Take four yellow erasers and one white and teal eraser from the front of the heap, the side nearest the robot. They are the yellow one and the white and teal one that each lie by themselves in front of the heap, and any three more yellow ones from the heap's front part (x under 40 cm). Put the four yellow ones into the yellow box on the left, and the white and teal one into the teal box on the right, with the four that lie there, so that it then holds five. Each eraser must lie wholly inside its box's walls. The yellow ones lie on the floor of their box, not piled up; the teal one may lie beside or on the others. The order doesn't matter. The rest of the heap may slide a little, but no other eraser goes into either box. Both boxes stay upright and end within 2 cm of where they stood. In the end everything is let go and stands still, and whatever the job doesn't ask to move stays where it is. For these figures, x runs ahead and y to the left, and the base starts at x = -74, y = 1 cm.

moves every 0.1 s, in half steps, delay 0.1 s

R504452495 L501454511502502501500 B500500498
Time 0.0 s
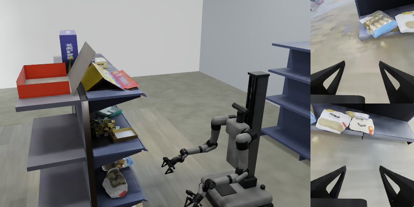C520 R517858791427568489468481593089e630803818 L557851655431562463468520593089e667803704

R508404490498496499500 L499408521504504501500
R502374488495494503500 L496380526503506503500
R504382493 L496384526504506501500
R508386496498496499500 L497388527504506501500
R506382489 L496384526503506503500
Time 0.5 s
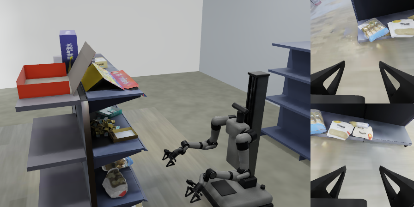C520 R519834788429569486466483593089e630802821 L558829661431564467471517594089e668802701

R503378491497496501500 L496382524503506503500e473488491
R504378487495496503500 L496382526504506501500
R506378487495494503500 L496382526503506503500
R507380485496494501500 L493378527503506503500
R505378485496494501500 L495380528505506504500
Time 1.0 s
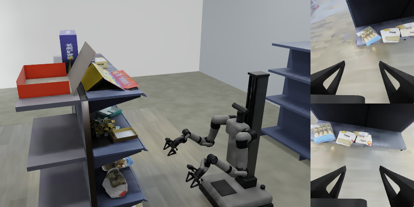C520 R522805786430569483464485592089e623798822 L558801667430565472476516596089e662797697

R506374483495494503500 L492376531505508504500
R504374482494492506500 L494376530505508504500
R502418501500500500500e477434518 L502420507e489436477
R497414508501498504500 L502418501497502503500
R505446497501500496500 L503448509501500498500
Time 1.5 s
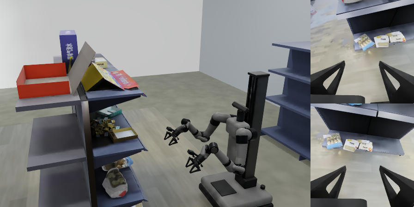C520 R523779783429566477460489591089e613786823 L557776673426563477481512597089e654785691

R504424493497494501500 L498428518501506503500
R506438494499500496500 L501442517503502497500
R506420496497494503500 L501420517501506504500
R505438497500498500500 L500440513502504501500
R504462499504504495500 L503462509502498494500
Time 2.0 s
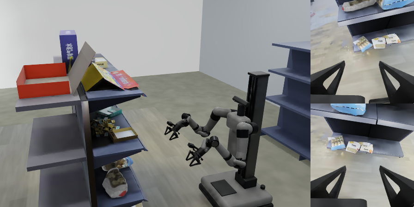C520 R524766781429566474457490590089e613773824 L557763676425563481484510598089e654773691

R504438493498498499500 L501440511502502501500
R508448494499502496500 L502448513504498495500
R503422497497496503500 L499424515501506504500
R504436495500498500500 L501438511502502501500
R505462497502502494500 L503462511502496494500
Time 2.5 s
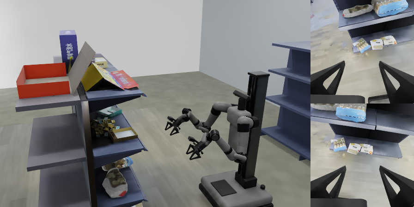C520 R525754780430566473457491590089e614762823 L557751679424563483486510599089e654762692

R506438496498498499500 L500440513502502501500
R506446496499502496500 L502450513504500495500
R504422495497496501500 L499422510501504503500
R504438495500498500500 L502438507500500500500
R504464499504504495500 L503462505500496494500
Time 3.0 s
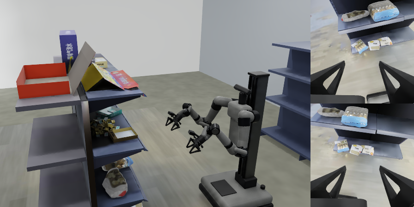C520 R526742778431566470455494589089e614750823 L557740682424564487489507599089e655750693

R505438497500498500500 L501436509500502500500
R509444492499500496500 L503444516503500497500
R504418495497496503500 L500422513501504504500
R505436497501502498500 L499438508500500500500
R504462499 L502460507502496494500
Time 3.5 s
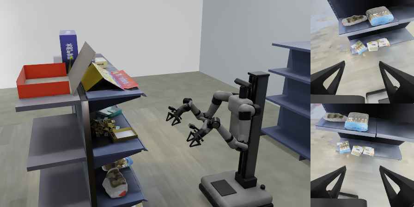C520 R527730777432566468454495589089e615738822 L557729684424564488490507599089e655738694

R503438497500498500500 L501438511502502501500
R507444492499498496500 L504446514503498497500
R504418495497494503500 L499424515501504504500
R505436497501500498500 L500440513500502500500
R504462499 L503462509502498494500
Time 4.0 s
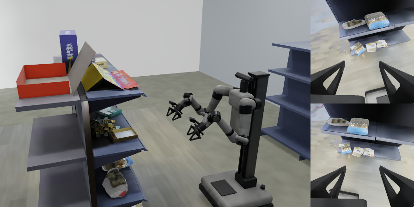C520 R528718776432566468453495588089e615726822 L557717687424564490491505599089e655727695

R504438493500498500500 L500440513502504501500
R506446494499500497500 L503446511503498497500
R504420495497496503500 L499422516501506503500
R506436496499500497500 L499438516502504501500
R503462499 L503460505500496494500
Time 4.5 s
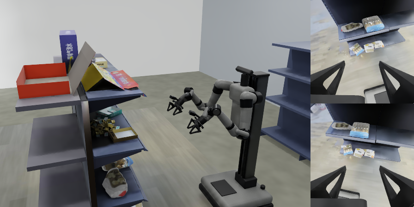C520 R529706775433566466452497588089e616714821 L557706690424564493494504600089e656715696

R504438495500498500500 L501438511500502500500
R506448494501500498500 L502444513503500497500
R504420493497496503500 L500422513501504504500
R506436494499498497500 L501438509500500500500
R505464497 L501462509502496494500
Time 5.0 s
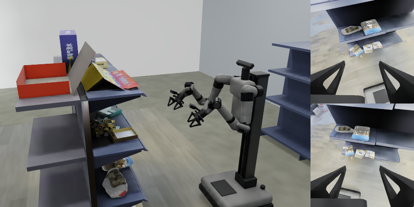C520 R530694773434566464451498587089e617703821 L557694692424564494496503600089e656703697

R506438496 L499440515502502501500
R506448496 L503446511503500497500
R504420495497496501500 L500422513501504503500
R504436495498500499500 L501438511500502500500
R503462499 L502460507501498496500
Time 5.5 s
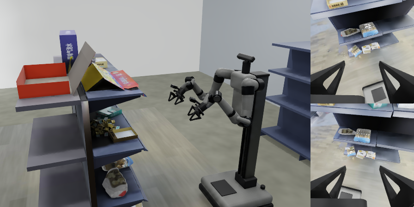C520 R531683772435566463450500587089e617691821 L557683695424565497498501600089e656692698

R505436497501500498500 L501438511502502501500
R508446494 L501444511501498496500
R502414494499496504500 L499424515501504504500
R504434495500500500500 L502438513501500496500
R503460497 L501462509
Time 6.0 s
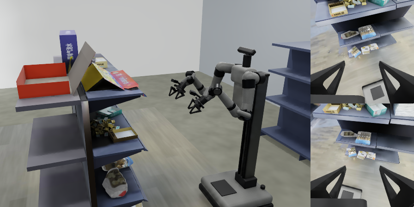C520 R532671771435566462449500586089e618679820 L557671698424565498499501600089e656680699

R502484501 L501482503
R502494501e496496499 L502492501e499498502
Re492508497 Le499512497
Re491514495 Le499516497
Re492516493 Le497516497
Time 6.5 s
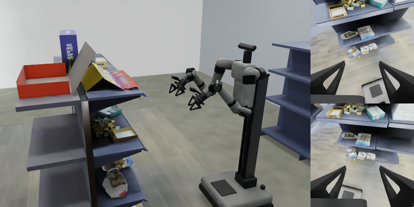C520 R532666771435566462450500587089e619673821 L557667699425566499499500600089e656674700

Re492516493 Le497518497
Re491516490 Le497518497
Re491516490 Le497516495
Re491516490 Le497516495
Re491516490 Le497516495
B505501500
B510502501
B515503501
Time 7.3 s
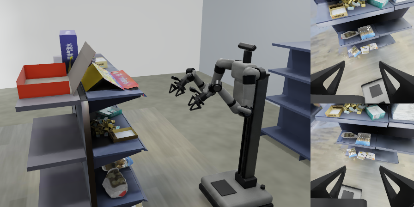C520 R532667771435566462450500587089e618673821 L557667699425566498498500600089e656674700

B518504501
B519504500
B519504500
B519504501
B519505501
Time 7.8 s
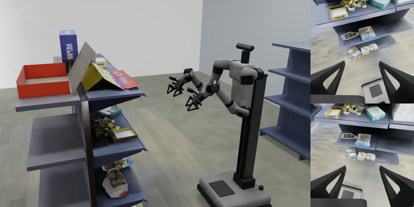C520 R527667768435566462450500587089e614673819 L552667696425566498498500600089e651674697

B519505501
B519505500
B519505500
B519504501
B519504501
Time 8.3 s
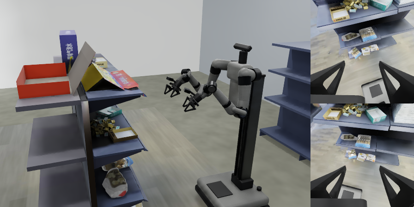C520 R522667765435566462450500587089e608673815 L547667693425566498498500600089e646674694

B519504500
B519505500
B519505501
B519505501
B519505501
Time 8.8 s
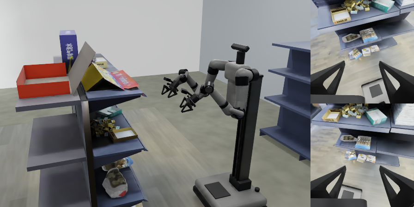C520 R517667762435566462450500587089e603673812 L542667690425566498498500600089e640674691

B519504501
B519504501
B519504501
B519505501
B519505501
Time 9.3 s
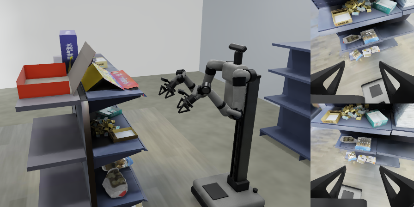C520 R511667759435566462450500586089e597673809 L536667686425566498498500600089e635674688

B519505501
B519505500
B519504500
B519504501
B519504501
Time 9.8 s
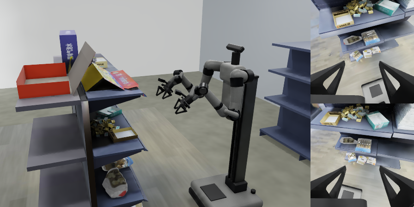C520 R506667755435566462450500586089e592673806 L531667683425566498498500600089e630674685

B519505501
B519505501
B519505501
B519505501
B519505501
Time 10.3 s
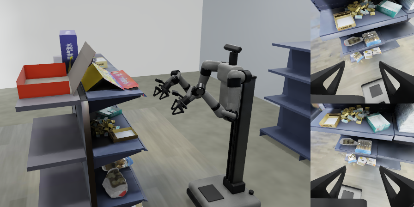C520 R500667752435566462449500586089e586673802 L526667680425566498498500600089e625674682

B519504501
B519504500
B519504500
B519505501
B519505501
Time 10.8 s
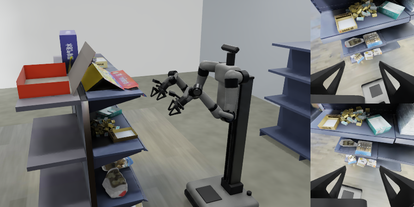C520 R495667748435566462449500586089e581673799 L520667676425566498498500600089e619674678

B519505501
B519505501
B519504501
B519504501
B519504501
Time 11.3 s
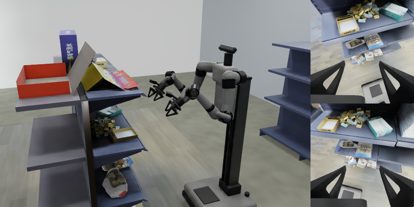C520 R489667745435566462449500586089e575673796 L515667673425566498497501600089e614674675

B519505501
B519505501
B519505501
B519505501
B519504500
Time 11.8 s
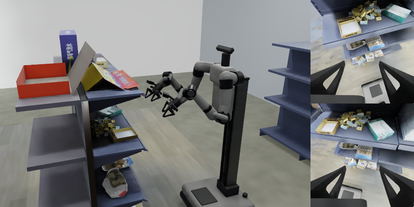C520 R484667741436566462449500586089e570673792 L510667669425566498497501600089e609674672

B519504501
B519504501
B519505501
B519505501
B519505501
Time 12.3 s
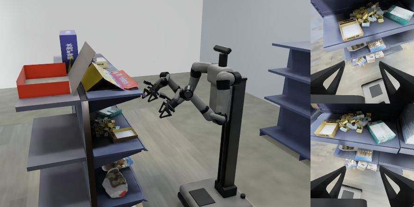C520 R479667738436566462449500586089e564673789 L505667666425566497497501600089e604674669

B519504501
B519504501
B519504500
B519505501
B519505501
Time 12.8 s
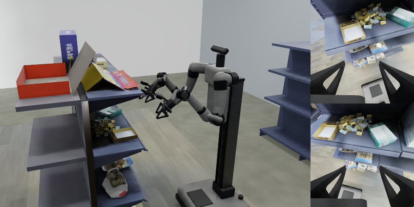C520 R473667734436566461449500586089e559673786 L499667662425566497497501600089e598674665

B519505501
B519505501
B519504501
B519504501
B519504501
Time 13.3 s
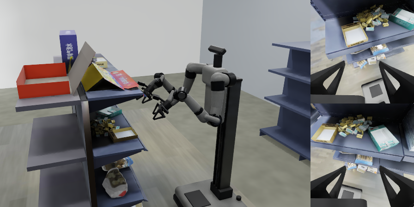C520 R468667730436566461448500586089e554673782 L494667659425566497497501600089e593674662

B519505501
B519505500
B519505500
B519505501
B519504501
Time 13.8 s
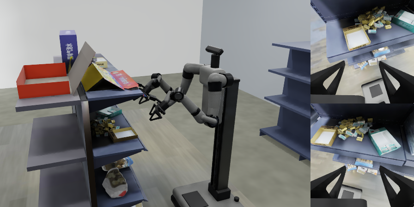C520 R463667727436566461448500586089e548673779 L489667655425566497496501600089e588674659

B519504501
B519504501
B519505501
B519505501
B519505501
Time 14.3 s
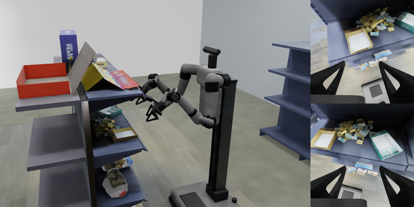C520 R457667723436566461448500585089e543673776 L484667652425566497496501600089e583674655

B519504500
B519504500
B519504501
B519505501
B519505501
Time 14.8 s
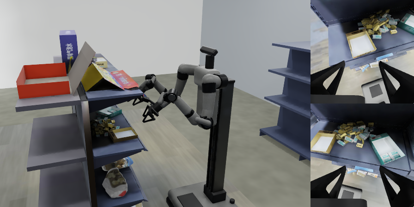C520 R452667720436566461448500585089e537673772 L479667648425566497496501600089e577674652

B519505501
B519505501
B519504501
B519504501
B519504501
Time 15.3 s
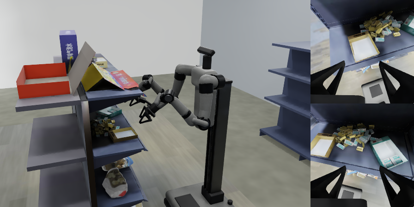C520 R447667716436566461448500585089e532673769 L473667645425566497496501600089e572674649

B519505501
B519505501
B519505501
B519505501
B519504501
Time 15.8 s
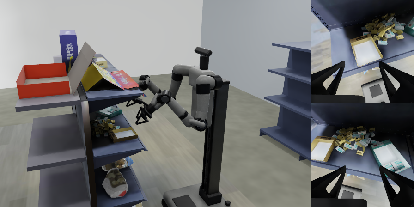C520 R441667713436566461448500585089e526673765 L468667641425566496496501600089e567674645

B519504500
B519504501
B514504501
B510503500
B505502500
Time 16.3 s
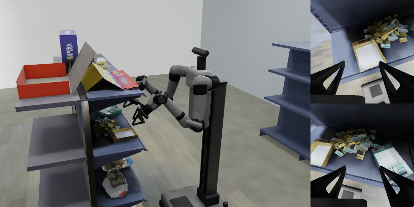C520 R436667709436566461447500585089e521673762 L463667638425566496495501600089e562674642

hold
hold
hold
R492506527 L483508522501498503468
R484514556 L467516543500496504468
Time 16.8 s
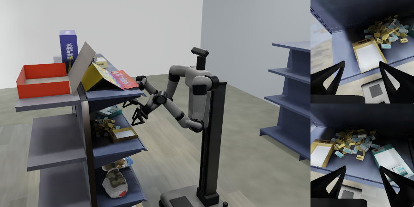C520 R435667709436566461447500585089e521672763 L462668638425566495495501600083e561674643

R481518570 L462522556501498503481
R484522566501498498500 L463518552501498503500
R483520566 L462514554502496505500
R483522568 L464516555502496505500
R484522565501498498500 L464516557
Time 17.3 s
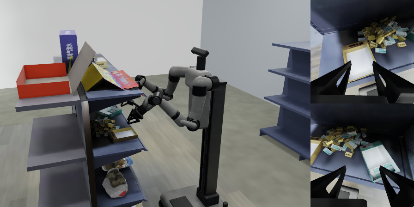C520 R430671725436565460447499585089e524668778 L454673650424564493492501600055e557676654

R484522565 L464516557500496504500
R482520566 L464514557500496504500
R493514536 L465516558502496505500
R500506511 L465514558502496505500
L467514558
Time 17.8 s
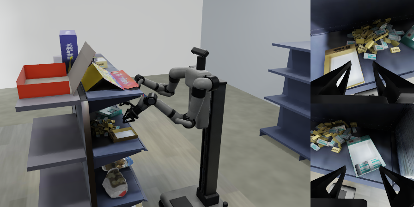C520 R426675739436566461447500585089e527663788 L445677664422562490488501599055e553677666

Re500488511 L467514558500496504500
R501496498e500486513 L467512560500496504500
L470514563503498503500
L469510555500496504500
L469510561500496504500
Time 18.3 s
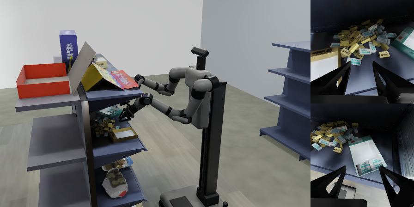C520 R427675738437566459446500584089e527662789 L437682679421560488485501599055e550675679

L472512562
L476508553503498503500
L481506546502496505500
Re500488511 L485506541
Re500488511 L488506532
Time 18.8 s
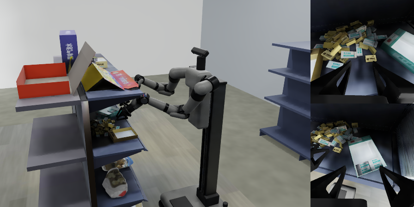C520 R426675738437566459446500584089e527662790 L431685692419557486483501599055e547672691

L489504524
L490500520499498502500e500488530
L495498513e503490527
L492502510
L488506504
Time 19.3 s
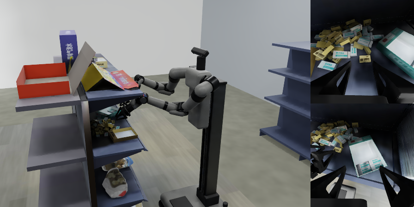C520 R427675738437566459446500584089e527661791 L429686696420557484481501598055e547669697

L487510501
L488510498
L487502500
L490496503
L495496502e501496509
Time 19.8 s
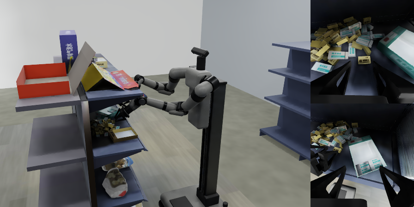C520 R426675738437566459446500584089e527661791 L427689696420558484481501598055e546668697

L496496500e503496510
L497498503
L499498504
L499496504
hold
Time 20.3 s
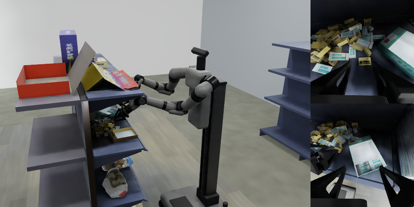C520 R426675738437566459446500584089e527661791 L426688696420557484481501598055e545667698

hold
hold
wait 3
L485510505501502503500
L472524511
L477528504
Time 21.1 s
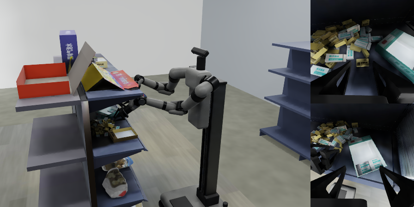C520 R426675738437566459446500584089e527661791 L424690698418556486482499598055e545667698

L481510499
L487502495
L494504498
L496500499500502500468
L499500497500500500468
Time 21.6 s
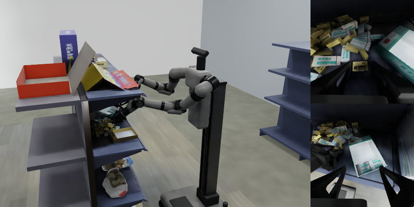C520 R426675738437566459446500584089e527661791 L421693698418556486483499599049e542665697

L500500496498500499482
L500498496498500499489
L503486497498498499489
L507472498500498500489
L511456500e501500496
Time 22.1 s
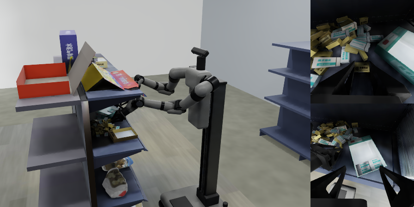C520 R426675738437566459446500584089e527661791 L421692698418556487484499599035e542665697

L513448499e500498496
L510470497
L504488495
L504502495
L504502495
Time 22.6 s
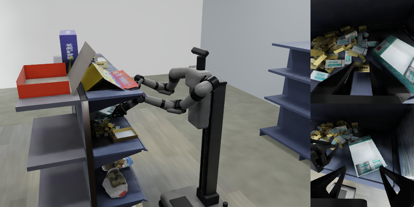C520 R426675738437566459446500584089e527661791 L422684699417555487484499599035e542665697

L504502495
L504502495
L501500496
hold
hold
hold
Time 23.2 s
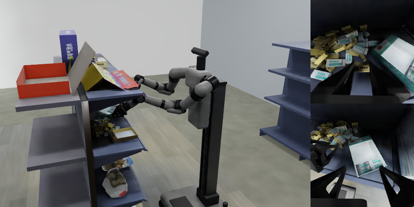C520 R426675738437566459446500584089e527661791 L423684699418555486483500599035e542665697

hold
L512490474500502496490
L526482448500502494490
L522476446
L522486448501504498490
L521490444500506496490
L519490443500504496490
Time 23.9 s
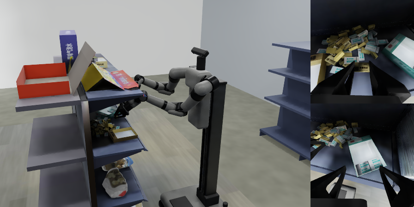C520 R427675738437566459446500584089e527661791 L428681686420559487484500599035e544669693

L516486446
L518488441499506497490
L517494442500504496490
L515492444500504496490
L514494439501504496490
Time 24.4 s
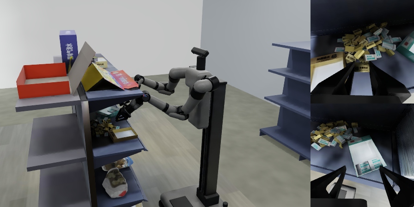C520 R427675738437566460446500584089e527661791 L433679671423562489486500599035e545672684

L512494438499504497490
L512502445499506497490
L512508445501506496490
L512510440
L507524452501504496490
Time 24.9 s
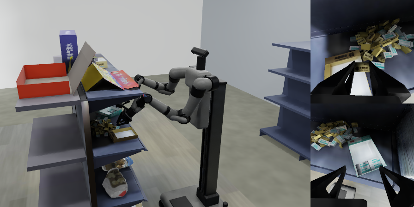C520 R427675738437566460446500584089e527661791 L437680654425565490487501599035e546673673

L503538456502506494490
L501532464500504496490
L496532488499504497490
L492532505501506498490
R501500468502494501469 L495526509503506499490
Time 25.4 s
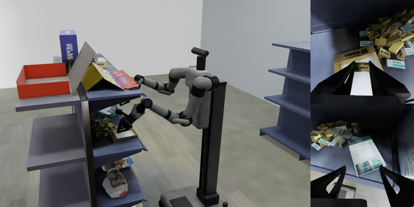C520 R427675738437566459446500584089e527661791 L438687644427568490488502599035e548674666

R500502438504490501469 L498514506
R498498425504490501482 L498506506
R491484460 L498506506
R494488459499496504500 L498506506503502499514
R493494444501494503500 L498506506503502499512
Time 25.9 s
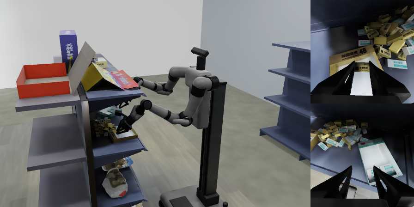C520 R428677726440567457441499580056e522660787 L437689645427568491490502599036e548674666

R499498423502492501500 L500504506502502501509
R493484455e481508465 L500502506
R493486455501496503500e483508464 L498500506
R495492438501492503500 L499498504
R503496418500488500500 L499494502
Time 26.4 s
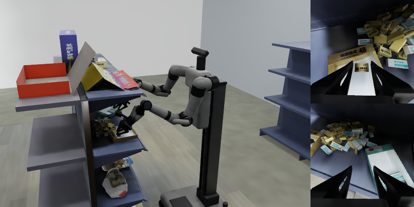C520 R427678713441568456437496578056e517661780 L437690645427568492490501600046e548675666

R496488454 L499496502
R494486453499496504500 L510490491
R494494440501494503500e481504453 L520482480
R500494419502490501500e477504442 L527476474
R500490447500494500500 L518488481
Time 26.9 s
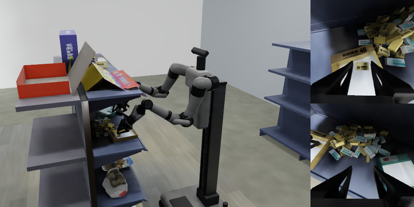C520 R427679698444569454433494574056e513661771 L439688644427568493492501600046e549675665

R500488449499494502500 L528486470
R496494441502492501500 L541476460
R501496422502490501500 L551468444
R496486447499494504500 L532480465
R496486447499494504500 L534484466
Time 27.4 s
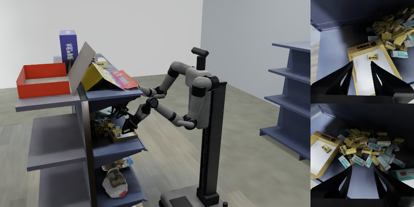C520 R427680684447570452428493569056e508659762 L448683635427568493491501600046e554677657

R498496437502492501500e486494450 L544482461
R502494420500490500500e486492441 L554476446499498502500
R503490441498492499500 L536488466
R498496470 L537494469
R493506489 L548490462
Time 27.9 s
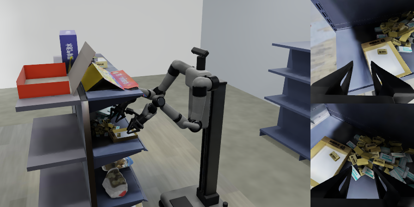C520 R427680671450570450424492565056e505658753 L457678625426567493491501600046e561677649

R495512492 L556484448
R500508489 L537492469
R502500490 L530496477
R502494490 L532496478
R501494492 L531494475
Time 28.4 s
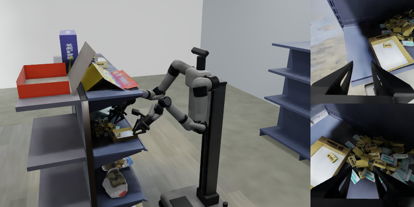C520 R426683670449570450425492565056e505658752 L466676616426567493491501600046e567677643

R501494492e506508489 L525498486
R503494493e506508489 L520498486
R505494493 L518496487
R501494498 L514496490
R498494499 L514498492
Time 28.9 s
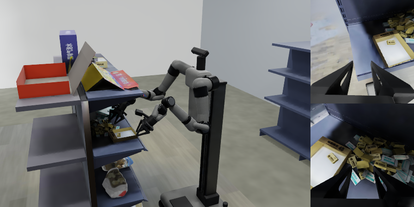C520 R426683669449570450424491565056e505658751 L471675612426567492490501600046e571677640

R500496500 L514498490
R501496498 L516498491
L510498495
L506500500
hold
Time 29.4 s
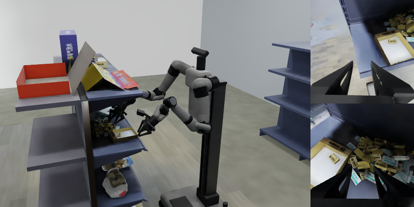C520 R426682669450570449424492564056e505658751 L474674610426567492490501600046e573677638

hold
hold
hold
hold
hold
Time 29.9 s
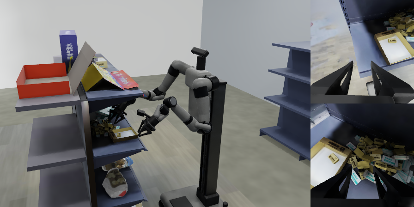C520 R426682669450570449424492564056e505658750 L474675610426567492490501600046e573677638

hold
R494512498502500501500
R487526495504500500500
R486528493
R492520488
R493502489
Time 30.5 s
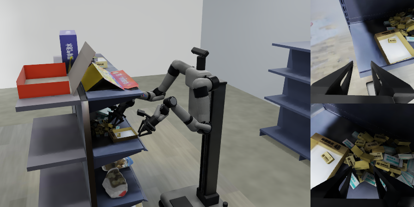C520 R424687669450571451424492565056e505658749 L474675610426567492490501600046e574677638

R496500492
R500500496502498501468
R500500496502498501468
R499498497501498503481
R500498500501500503492
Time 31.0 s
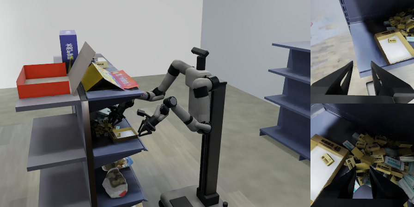C520 R423688667450571451424491564033e505658749 L474675610426567492490501600046e574677638

R503494510500500500492
R503490520500500500492
R504484529
R505486538
R509468527
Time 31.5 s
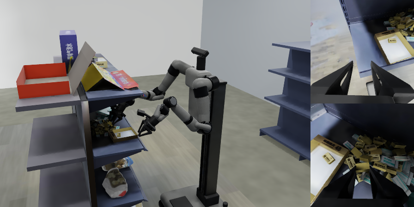C520 R424684670449570450424490564033e505658751 L474675610426567492490501600046e574677638

R511448515
R521458501
R522474498
R522492498
R521502501
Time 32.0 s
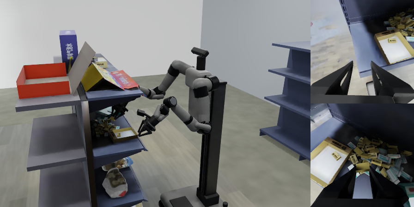C520 R428677672450571450423490563033e505658753 L474675610426567492490501600046e574677638

R518496498
R517492496
R517494496
R517496496
R514496497
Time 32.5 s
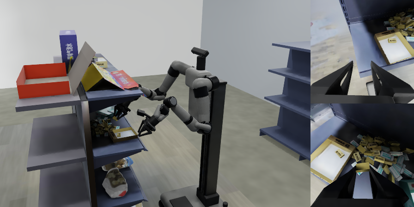C520 R432677672450571450423490564033e507660753 L474675610426567492490501600046e574677638

R507496498
R503498499
hold
hold
hold
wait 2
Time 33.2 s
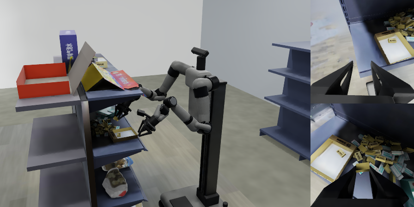C520 R434677672450571450424490564033e508661753 L474675610426567492490501600046e574677638

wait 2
R509506471498494499490
R517516444496486499490
R517518444498486499490
R511512448497488501490
R510510440496486500490
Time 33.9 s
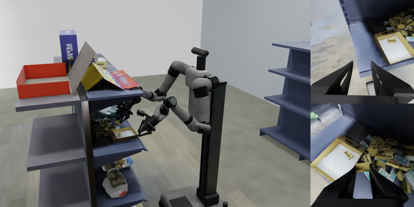C520 R437680663454570446419492558033e507661750 L474675610426567493490501600046e573677638

R515514444496486499490
R512512445496486500490
R512514440496484500490
R513512447497486501490
R513512447497486501490
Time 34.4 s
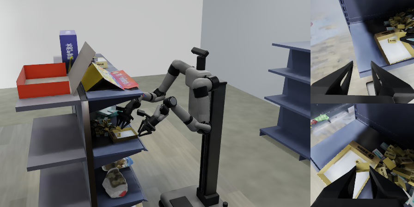C520 R441684648462568437413495548033e506658745 L474675610426567493490501600046e573677638

R512514438496484500490
R513514447498486499490
R510508461497488501490
R507506464497488503490
R506510479500492500490
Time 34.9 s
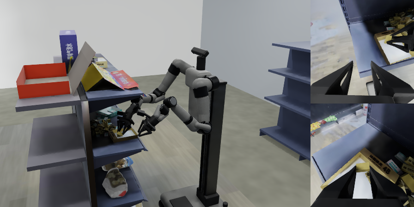C520 R444688636469566431408496538033e505656739 L474675610426567493490501600046e573677638

R503508493
R496502500500498500515
R497502501499498502515
R497500503501500503511
R497500503
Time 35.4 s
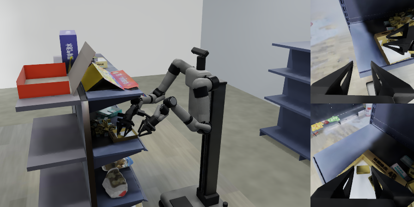C520 R445689634471565430407497536046e505655738 L474675610426567493490501600046e573677638

R496494518502502501500 L479502522496506500508
R494488534501504498500 L460504545494510498508e483488494
R495486543501506498500 L449506556493512497505e473484492
R491500535503506499500 L468494522494506500500
R491498546503506499500 L468496522492504499500
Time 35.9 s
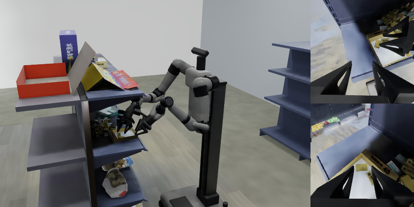C520 R445686638470565430407497537046e505656742 L468677619427569497498502600053e571675638

R491488565503508499500 L456500537493506497500
R485482580502510501500 L445500554493512497500
R488496553502506501500 L466492523493506502500
R493500553503504499500 L466492523491504501500
R493492564501506498500 L456498537490506498500
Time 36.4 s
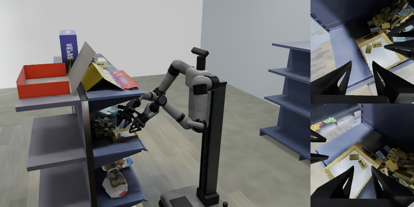C520 R443682650467565432409497541046e506658751 L460678629429571499505507600053e564673638

R488488579501508498500 L446498554492512499500
R491498552503506499500 L465492525493506502500
R494500551503506499500 L465494525493504502500
R495492564503506499500 L456498539492508499500
R486490582502508501500 L445498556492512499500e454468502
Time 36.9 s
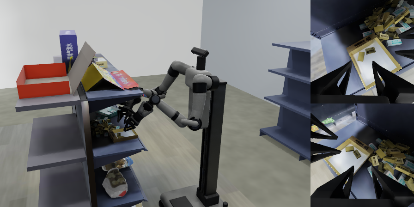C520 R442679664465565433411498545046e508659760 L451680639432573501513511599053e557670640

R491500552 L462490526493506502500e471474498
R496504550503504497500 L465492530494506500500
R498496563501506496500 L456498543492508499500
R490492579503508499500 L446498559492512499500
R496502550 L463490531493506502500
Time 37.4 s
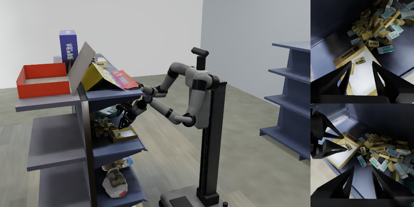C520 R439677680460565436414497551046e511659770 L441683650434575503522515597053e549664642

R500506547501502496500 L462490528493506502500
R497496561499504497500 L453500540492508499500
R490494579502508501500 L447500557490512498500
R500502547 L465488536493508502500
R500504545501502496500 L478492513496502505500
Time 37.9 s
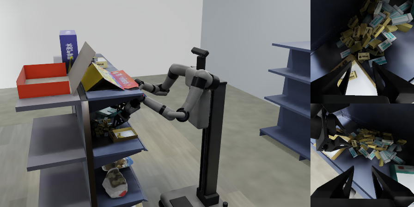C520 R437675694457565438417497556046e515658780 L432684660437577505530518594053e540658646

R499498559500504496500 L483508500
R490496573503506499500 L484514496e494490500
R500502545 L491508497e495490496
R502502535501502498500 L494498498
R500498534 L493492495
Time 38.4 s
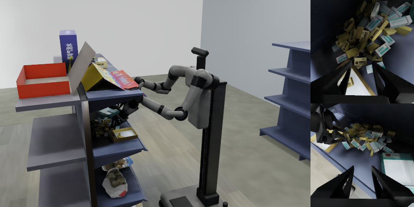C520 R436675708456566440419499559046e519657787 L429687662436577506530518594053e538657647

R496498535500502500500 L495492496
R499500527 L495494496
R501498520501502498500 L496496499
R500498517
R501498515e505486515
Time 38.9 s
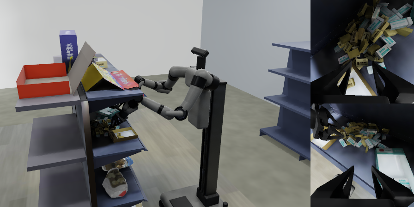C520 R435675714454566441420499560046e522656790 L428686662435576504530520593053e538657647

R500498517e505484517
R497498520
R497498520
R500500511
R500500504
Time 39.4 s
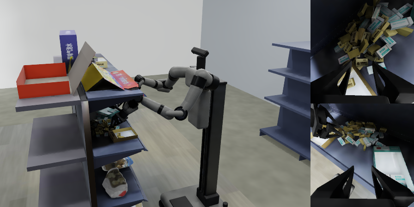C520 R434674718454567441421499561046e523655793 L428686662435576504530520593053e538657647

hold
hold
L494512500500502500500
L487526500500504500500
L489528500
L492518505
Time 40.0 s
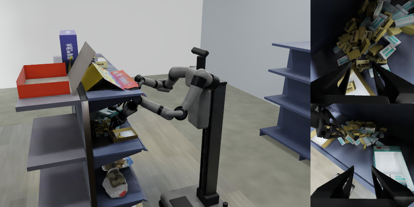C520 R435674718455567441420499560046e523655793 L427689660435576504530521593053e538656647

L495510509
L498510506
L500506504501502496470
L501506503501502496470
L502504505503502499483
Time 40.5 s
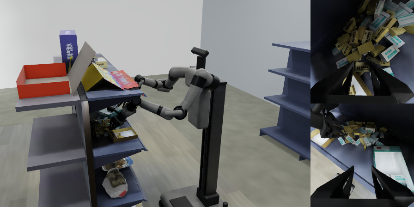C520 R435674718455567441420499560046e523655793 L425690661435576504531522593037e537656648

L502502505503502499492
L504488506503502499492
L507476505501502498492
L511460506
L509444503
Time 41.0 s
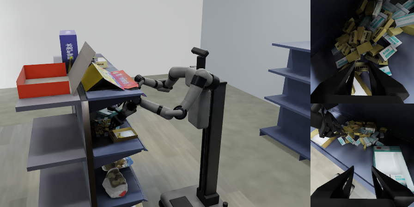C520 R435674718455567441420499560046e523655793 L426689661435576504532521592033e537655647

L519458501
L527480497
L529502496
L527510497
L522504498
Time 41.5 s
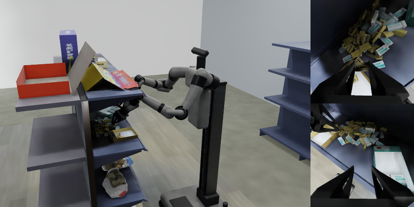C520 R435674718455567441420499560046e523655793 L430681661435576504532522592033e539655644

L520498499
L520500499
L520502499
L516500497
L511502498
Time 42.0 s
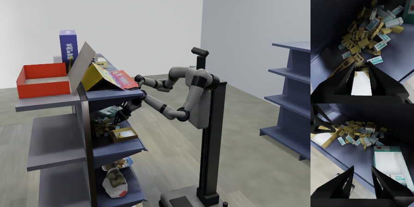C520 R435674718455567441420499560046e523655793 L434680661435576505532522592033e541657643

L507502498
L504504500
L504502501
L504502501
L504502501
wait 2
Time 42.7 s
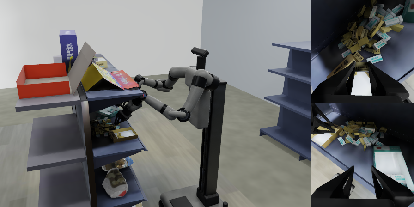C520 R435674718455567441420499560046e523655793 L435681661435576505532521592033e542658642

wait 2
L524500481513498500490
L548498462524498498490
L546506457520498497490
L543528469519498494490
L546542485527502495490
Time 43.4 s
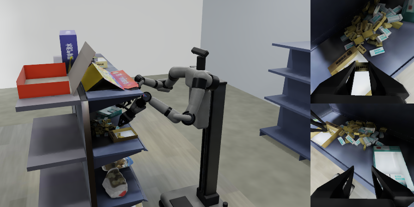C520 R435674718455567441420499560046e523654793 L442681655435575513531510595033e549662638

L538536484522500498490
L521536489518500498490
L507530505522502499490
L502520501515500499490
L499512497e505496491
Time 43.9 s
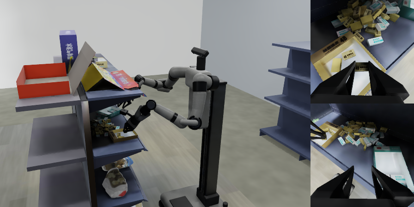C520 R435674718455567441420499560046e522654793 L449690652437574526530492595033e558668637

R492500471503492503500 L498502506502502501515e502492490
R483502442507482505500e455452490 L496498492497500501515
R477498434509478505500e447446482 L494494493499500504511
R466482443511478510500 L493494495
R466484436508478512500 L495494496
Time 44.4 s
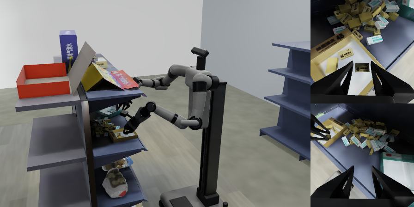C520 R433678708462569439413496550046e516648790 L449691654438573529531489594046e558668636

R476490425505476508500 L497496497
R476490427506476507500 L506488485
R475488425508476507500 L515480471499502504500
R473482424507476509500 L519476466498504506500e526484463
R476484421505476508500 L525476460498506506500e533480457
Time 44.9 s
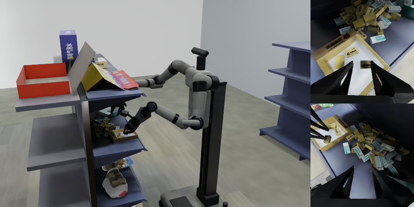C520 R426679692471573438405488530046e505641779 L451689649437572528532491594046e560667633

R477488423505476508500 L533474446497504503500
R480490422508476507500 L535468440498504506500
R480492420508474507500 L538476450500506504500
R480490416506474507500 L542486449499506502500
R481494418506476507500 L541486447499504504500
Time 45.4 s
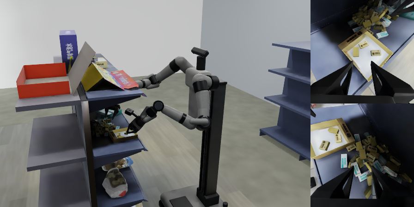C520 R420679675480576438402482509046e497636763 L458682635434570528535495594046e570662623

R492502442505484504500 L540484449499506504500
R502508465501494503500 L541488451499506502500
R504514482 L540490455499506502500
R501512492 L526494476
R503508493 L523498483502504501500
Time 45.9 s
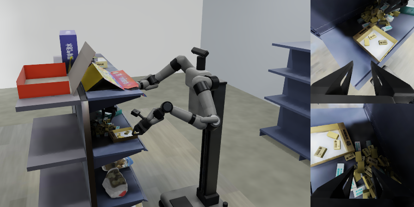C520 R418680666484577438402480500046e495634753 L467678620432568528537499593046e581658617

R503500493 L523492485
R501500492 L523492479501502503500
R500498494 L517494489e523486489
R502498494 L515498495502504501500e519484488
L512498490
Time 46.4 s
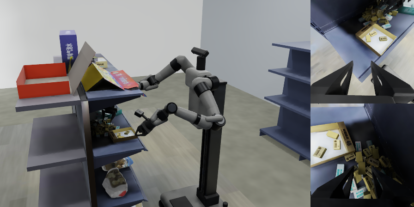C520 R418681665484577438402480500046e495634752 L472677616432567530539499592046e587657615

L509496486
L509498493500502500500
L509496493
L510496495502504501500
L508500501
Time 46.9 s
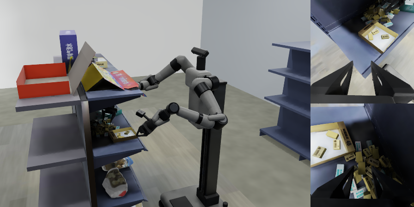C520 R418681665484577438402480500046e495634752 L474675612431567529539501592046e589655614

L504502506
L502502507
L502498507
L502498507
L502500507
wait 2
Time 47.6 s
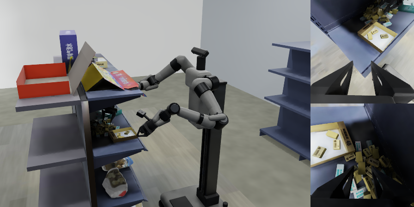C520 R418681665484577438402480500046e495634752 L475676612432567530540500592046e590655614

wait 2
R500514494
R500530487502500501500
R502534488
R502530494
R499516497
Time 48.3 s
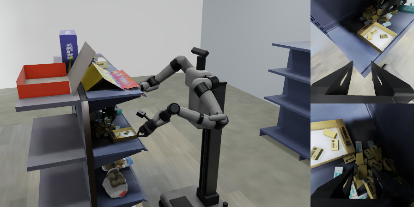C520 R418685663484577439402479499046e495636749 L475676612432566530540500591046e590655614

R498508499
R497504501500500500464
R497502503500500500464
R497500503500502500478
R499500504500502500493
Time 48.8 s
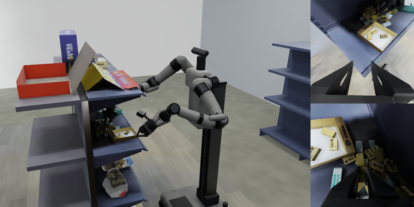C520 R418687662484577439402479499018e495636748 L475676612432566530540500591046e590655614

R500488504500500500493
R504478506501500498493
R506458507
R507446509
R518456504
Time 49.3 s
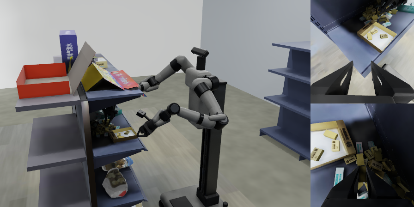C520 R419683662483577439402478500018e495636750 L475676612432566530540500591046e590655614

R525480503
R527498502
R521504508
R514502507
R513498505
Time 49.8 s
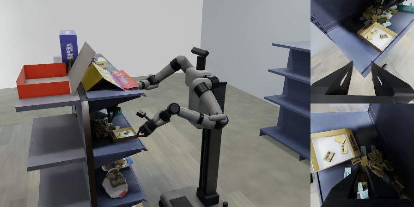C520 R424677662484577439402478498018e495634754 L475676612432566530540500591046e590655614

R516498504
R516500502
R513500505
R507502505
R500502504
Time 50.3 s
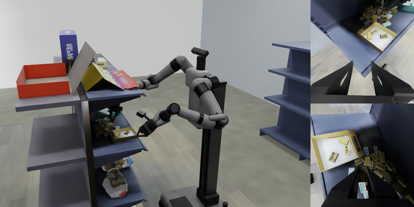C520 R428677661484577439402478498017e495635756 L475676612432566530540500591046e590655614

R500502504
R500500504
R500502504
R500502504
hold
hold
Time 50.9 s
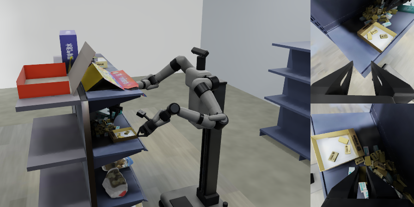C520 R428677662484577439402478499017e496635756 L475676612432566530540500591046e590655614

hold
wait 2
R526502482501498496490
R549508465501496492490
R551506459500494494490
R551506455500494494490
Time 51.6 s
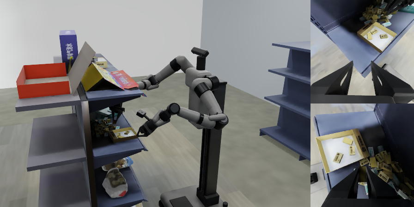C520 R433679660487579440402482498017e496635756 L475676612432566530540500591046e590655614

R554506452501494492490
R552506453499492491490
R550506451499492491490
R552512451501494492490
R552514453501494492490
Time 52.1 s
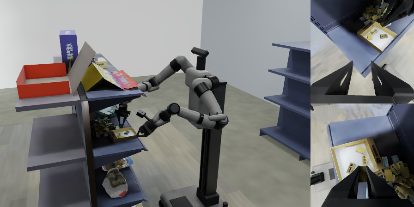C520 R445682649495580441401488493017e496637750 L475676612432566530540500591046e590655614

R545520455501494492490
R542528456502494490490
R537524463501494492490
R528522472501494492490
R517524478501496492490
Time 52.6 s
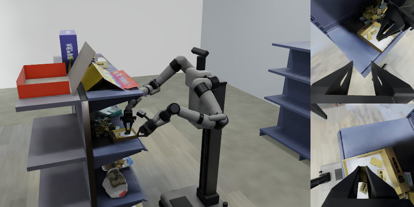C520 R456688640504581442401496488017e497640743 L475676612432566530540500591046e590655614

R509518486
R511508489
R502502494500498500516
R500500496500498500516
R501498496500498500512
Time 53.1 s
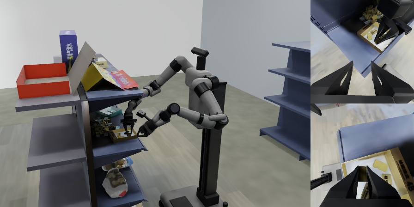C520 R457692638506581442401499487025e497640741 L475676612432566530540500591046e590655614

R502494494
R493476506504496501500
R485458518508494501500
R463456537508496501500
R450468554507498503500
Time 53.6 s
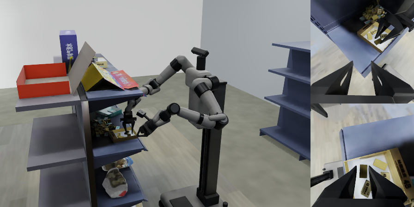C520 R457688640509583445401500484031e496638741 L475676612432566530540500591046e590655614

R445478561506500500500
R465488542
R465492542504500501513
R460492549506498502513
R449490562508498501507
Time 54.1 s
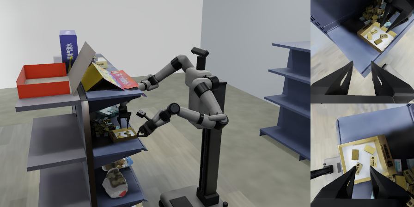C520 R448685651509586449402500483040e495632746 L475676612432566530540500591046e590655614

R460492545
R467492537
R472494536504498501500
R467496543
R469494538504500501500
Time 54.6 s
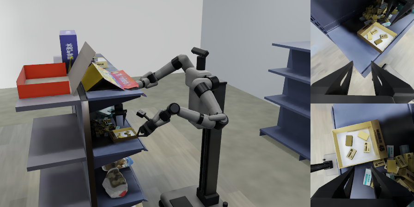C520 R440685662509588453402501482043e494628750 L475676612432566530540500591046e590655614

R477492528
R482492521502498501500
R485492518
R490500509
R493506502
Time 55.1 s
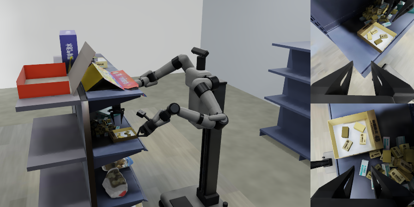C520 R436685667509588454402501481043e494627752 L475676612432566530540500591046e590655614

R497508497
R498508495
R501508492
R500504494
R498500495
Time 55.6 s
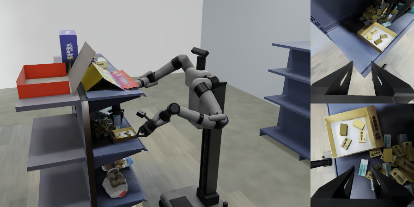C520 R436687668510589455402501481043e494628752 L475676612432566530540500591046e590655614

R498496495
R497496497
R497496497
R497494497
R499496497
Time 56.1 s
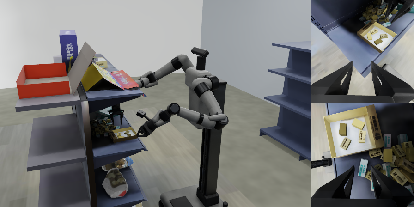C520 R435687668509589455402501481043e494628752 L475676612432566530540500591046e590655614

R499496497
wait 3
R500506500498514499495
R501516503496526499495
R506524500494530498500
R505526504496530499500
R500524504498522499500
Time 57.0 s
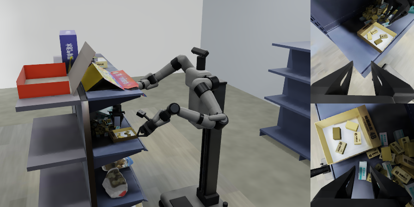C520 R435690667501587451400500498038e495632752 L475676612432566530540500591046e590655614

R503522499499510497500
R502518501
R502518505
R502514507501504498472
R502512507501502498472
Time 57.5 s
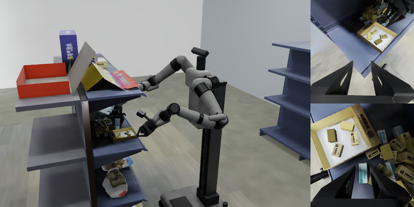C520 R435692666498586450400500504032e495635752 L475676612432566530540500591046e590655614

R502506507501502498485
R502504505501502498490
R504488506501500498490
R509474505501500498490
R508456507
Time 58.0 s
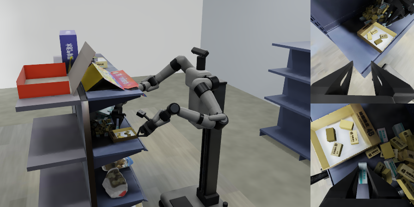C520 R435692667498587450400501505020e495635752 L475676612432566530540500591046e590655614

R509442503
R504458501
R501482503
R503494503
R503498503
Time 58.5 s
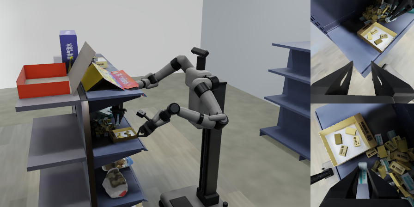C520 R436684667497587450400500506020e495632755 L475676612432566530540500591046e590655614

R504498501
R504498501
hold
hold
hold
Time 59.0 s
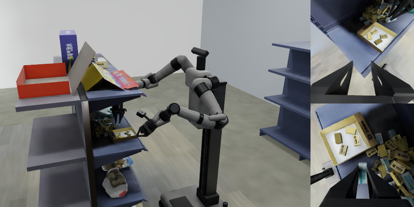C520 R436684667497587450400500506020e495632756 L475676612432566530541500591046e590655614

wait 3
R500492528495506502490
R500488558490512505490
R490494573492516505490
R483502579492516503490
R483496573490514505490
R481494568490514505490
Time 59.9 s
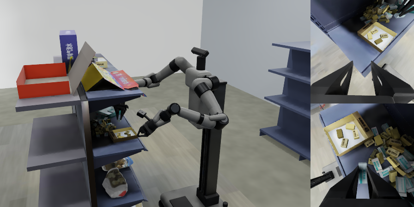C520 R437681679492582443401500513020e499635769 L475676612432566530540500592046e591655614

R479496567492514503490
R476494568492514503490
R473494565494512504490
R470496563497512503490
R470498563496514500490
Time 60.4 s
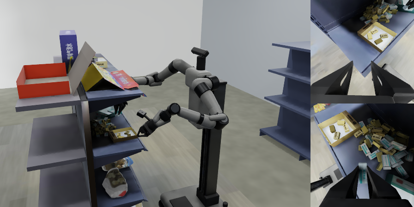C520 R431679696484577438403499524020e504636781 L475676612432566530540500592046e591655614

R469494561496514500490
R464500561499514502490
R462502562502514501490
R462504561502514501490
R457506558502512501490
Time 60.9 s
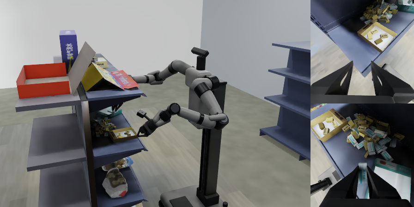C520 R423678711477576440406499535020e507635786 L475676612432566530540500592046e591655614

R452512554503514499490
R453512551505514498490
R451518533506512500490
R447528521506512500490
R462530509505510498490
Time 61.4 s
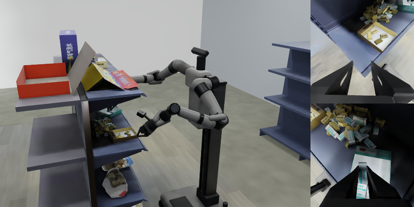C520 R412683724471579446412499547020e505635785 L475676612432566530540500592046e591655614

R481530495505508498490
R487532489506508500490
R492522493504506501490
R497514497
R495506502502502501514
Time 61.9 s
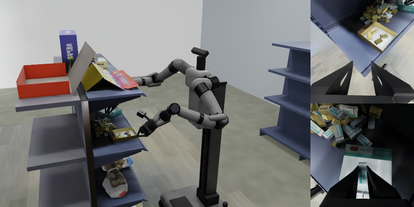C520 R408690724470581451414499552020e503637779 L475676612432566530540500592046e591655614

R496502500502502501513
R496500500502502501510
hold
R512478502493500506500
R527460508486502510500
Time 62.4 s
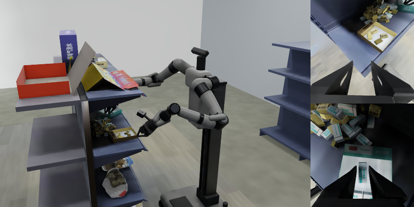C520 R408690723469581450415499552032e504637780 L475676612432566530540500592046e591655614

R535448520481502510500
R537456531484504509500
R542458524486502510529
R543456521486502510529
R527480514492502505516e532512527
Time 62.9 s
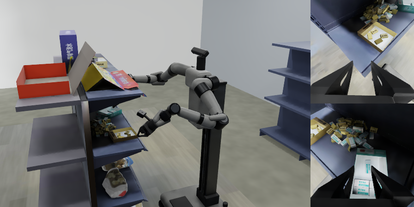C520 R417675726461568438415499553051e512639793 L475676612432566530540500592046e591655614

R511504511e512512507
R506510502
hold
R498494499
R498494499
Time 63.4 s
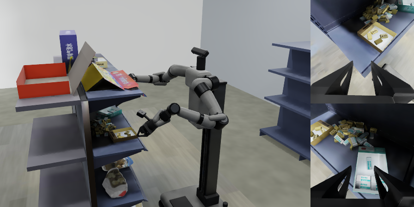C520 R419675728459566438416500555059e516641796 L475676612432566530540500592046e590655614

hold
hold
hold
hold
hold
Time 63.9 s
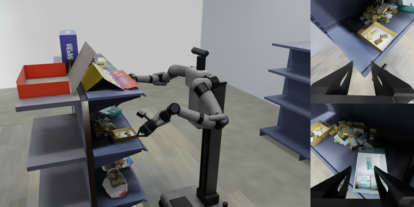C520 R419674728459566438416499555059e516641796 L475676612432566530540500592046e590655614

hold
hold
hold
hold
hold
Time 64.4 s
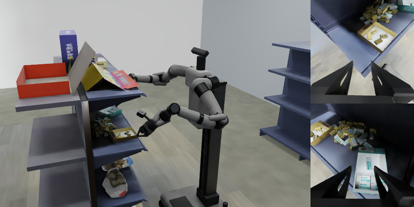C520 R419674728459566438416499555060e516641796 L475676612432566530540500592046e590655614

done
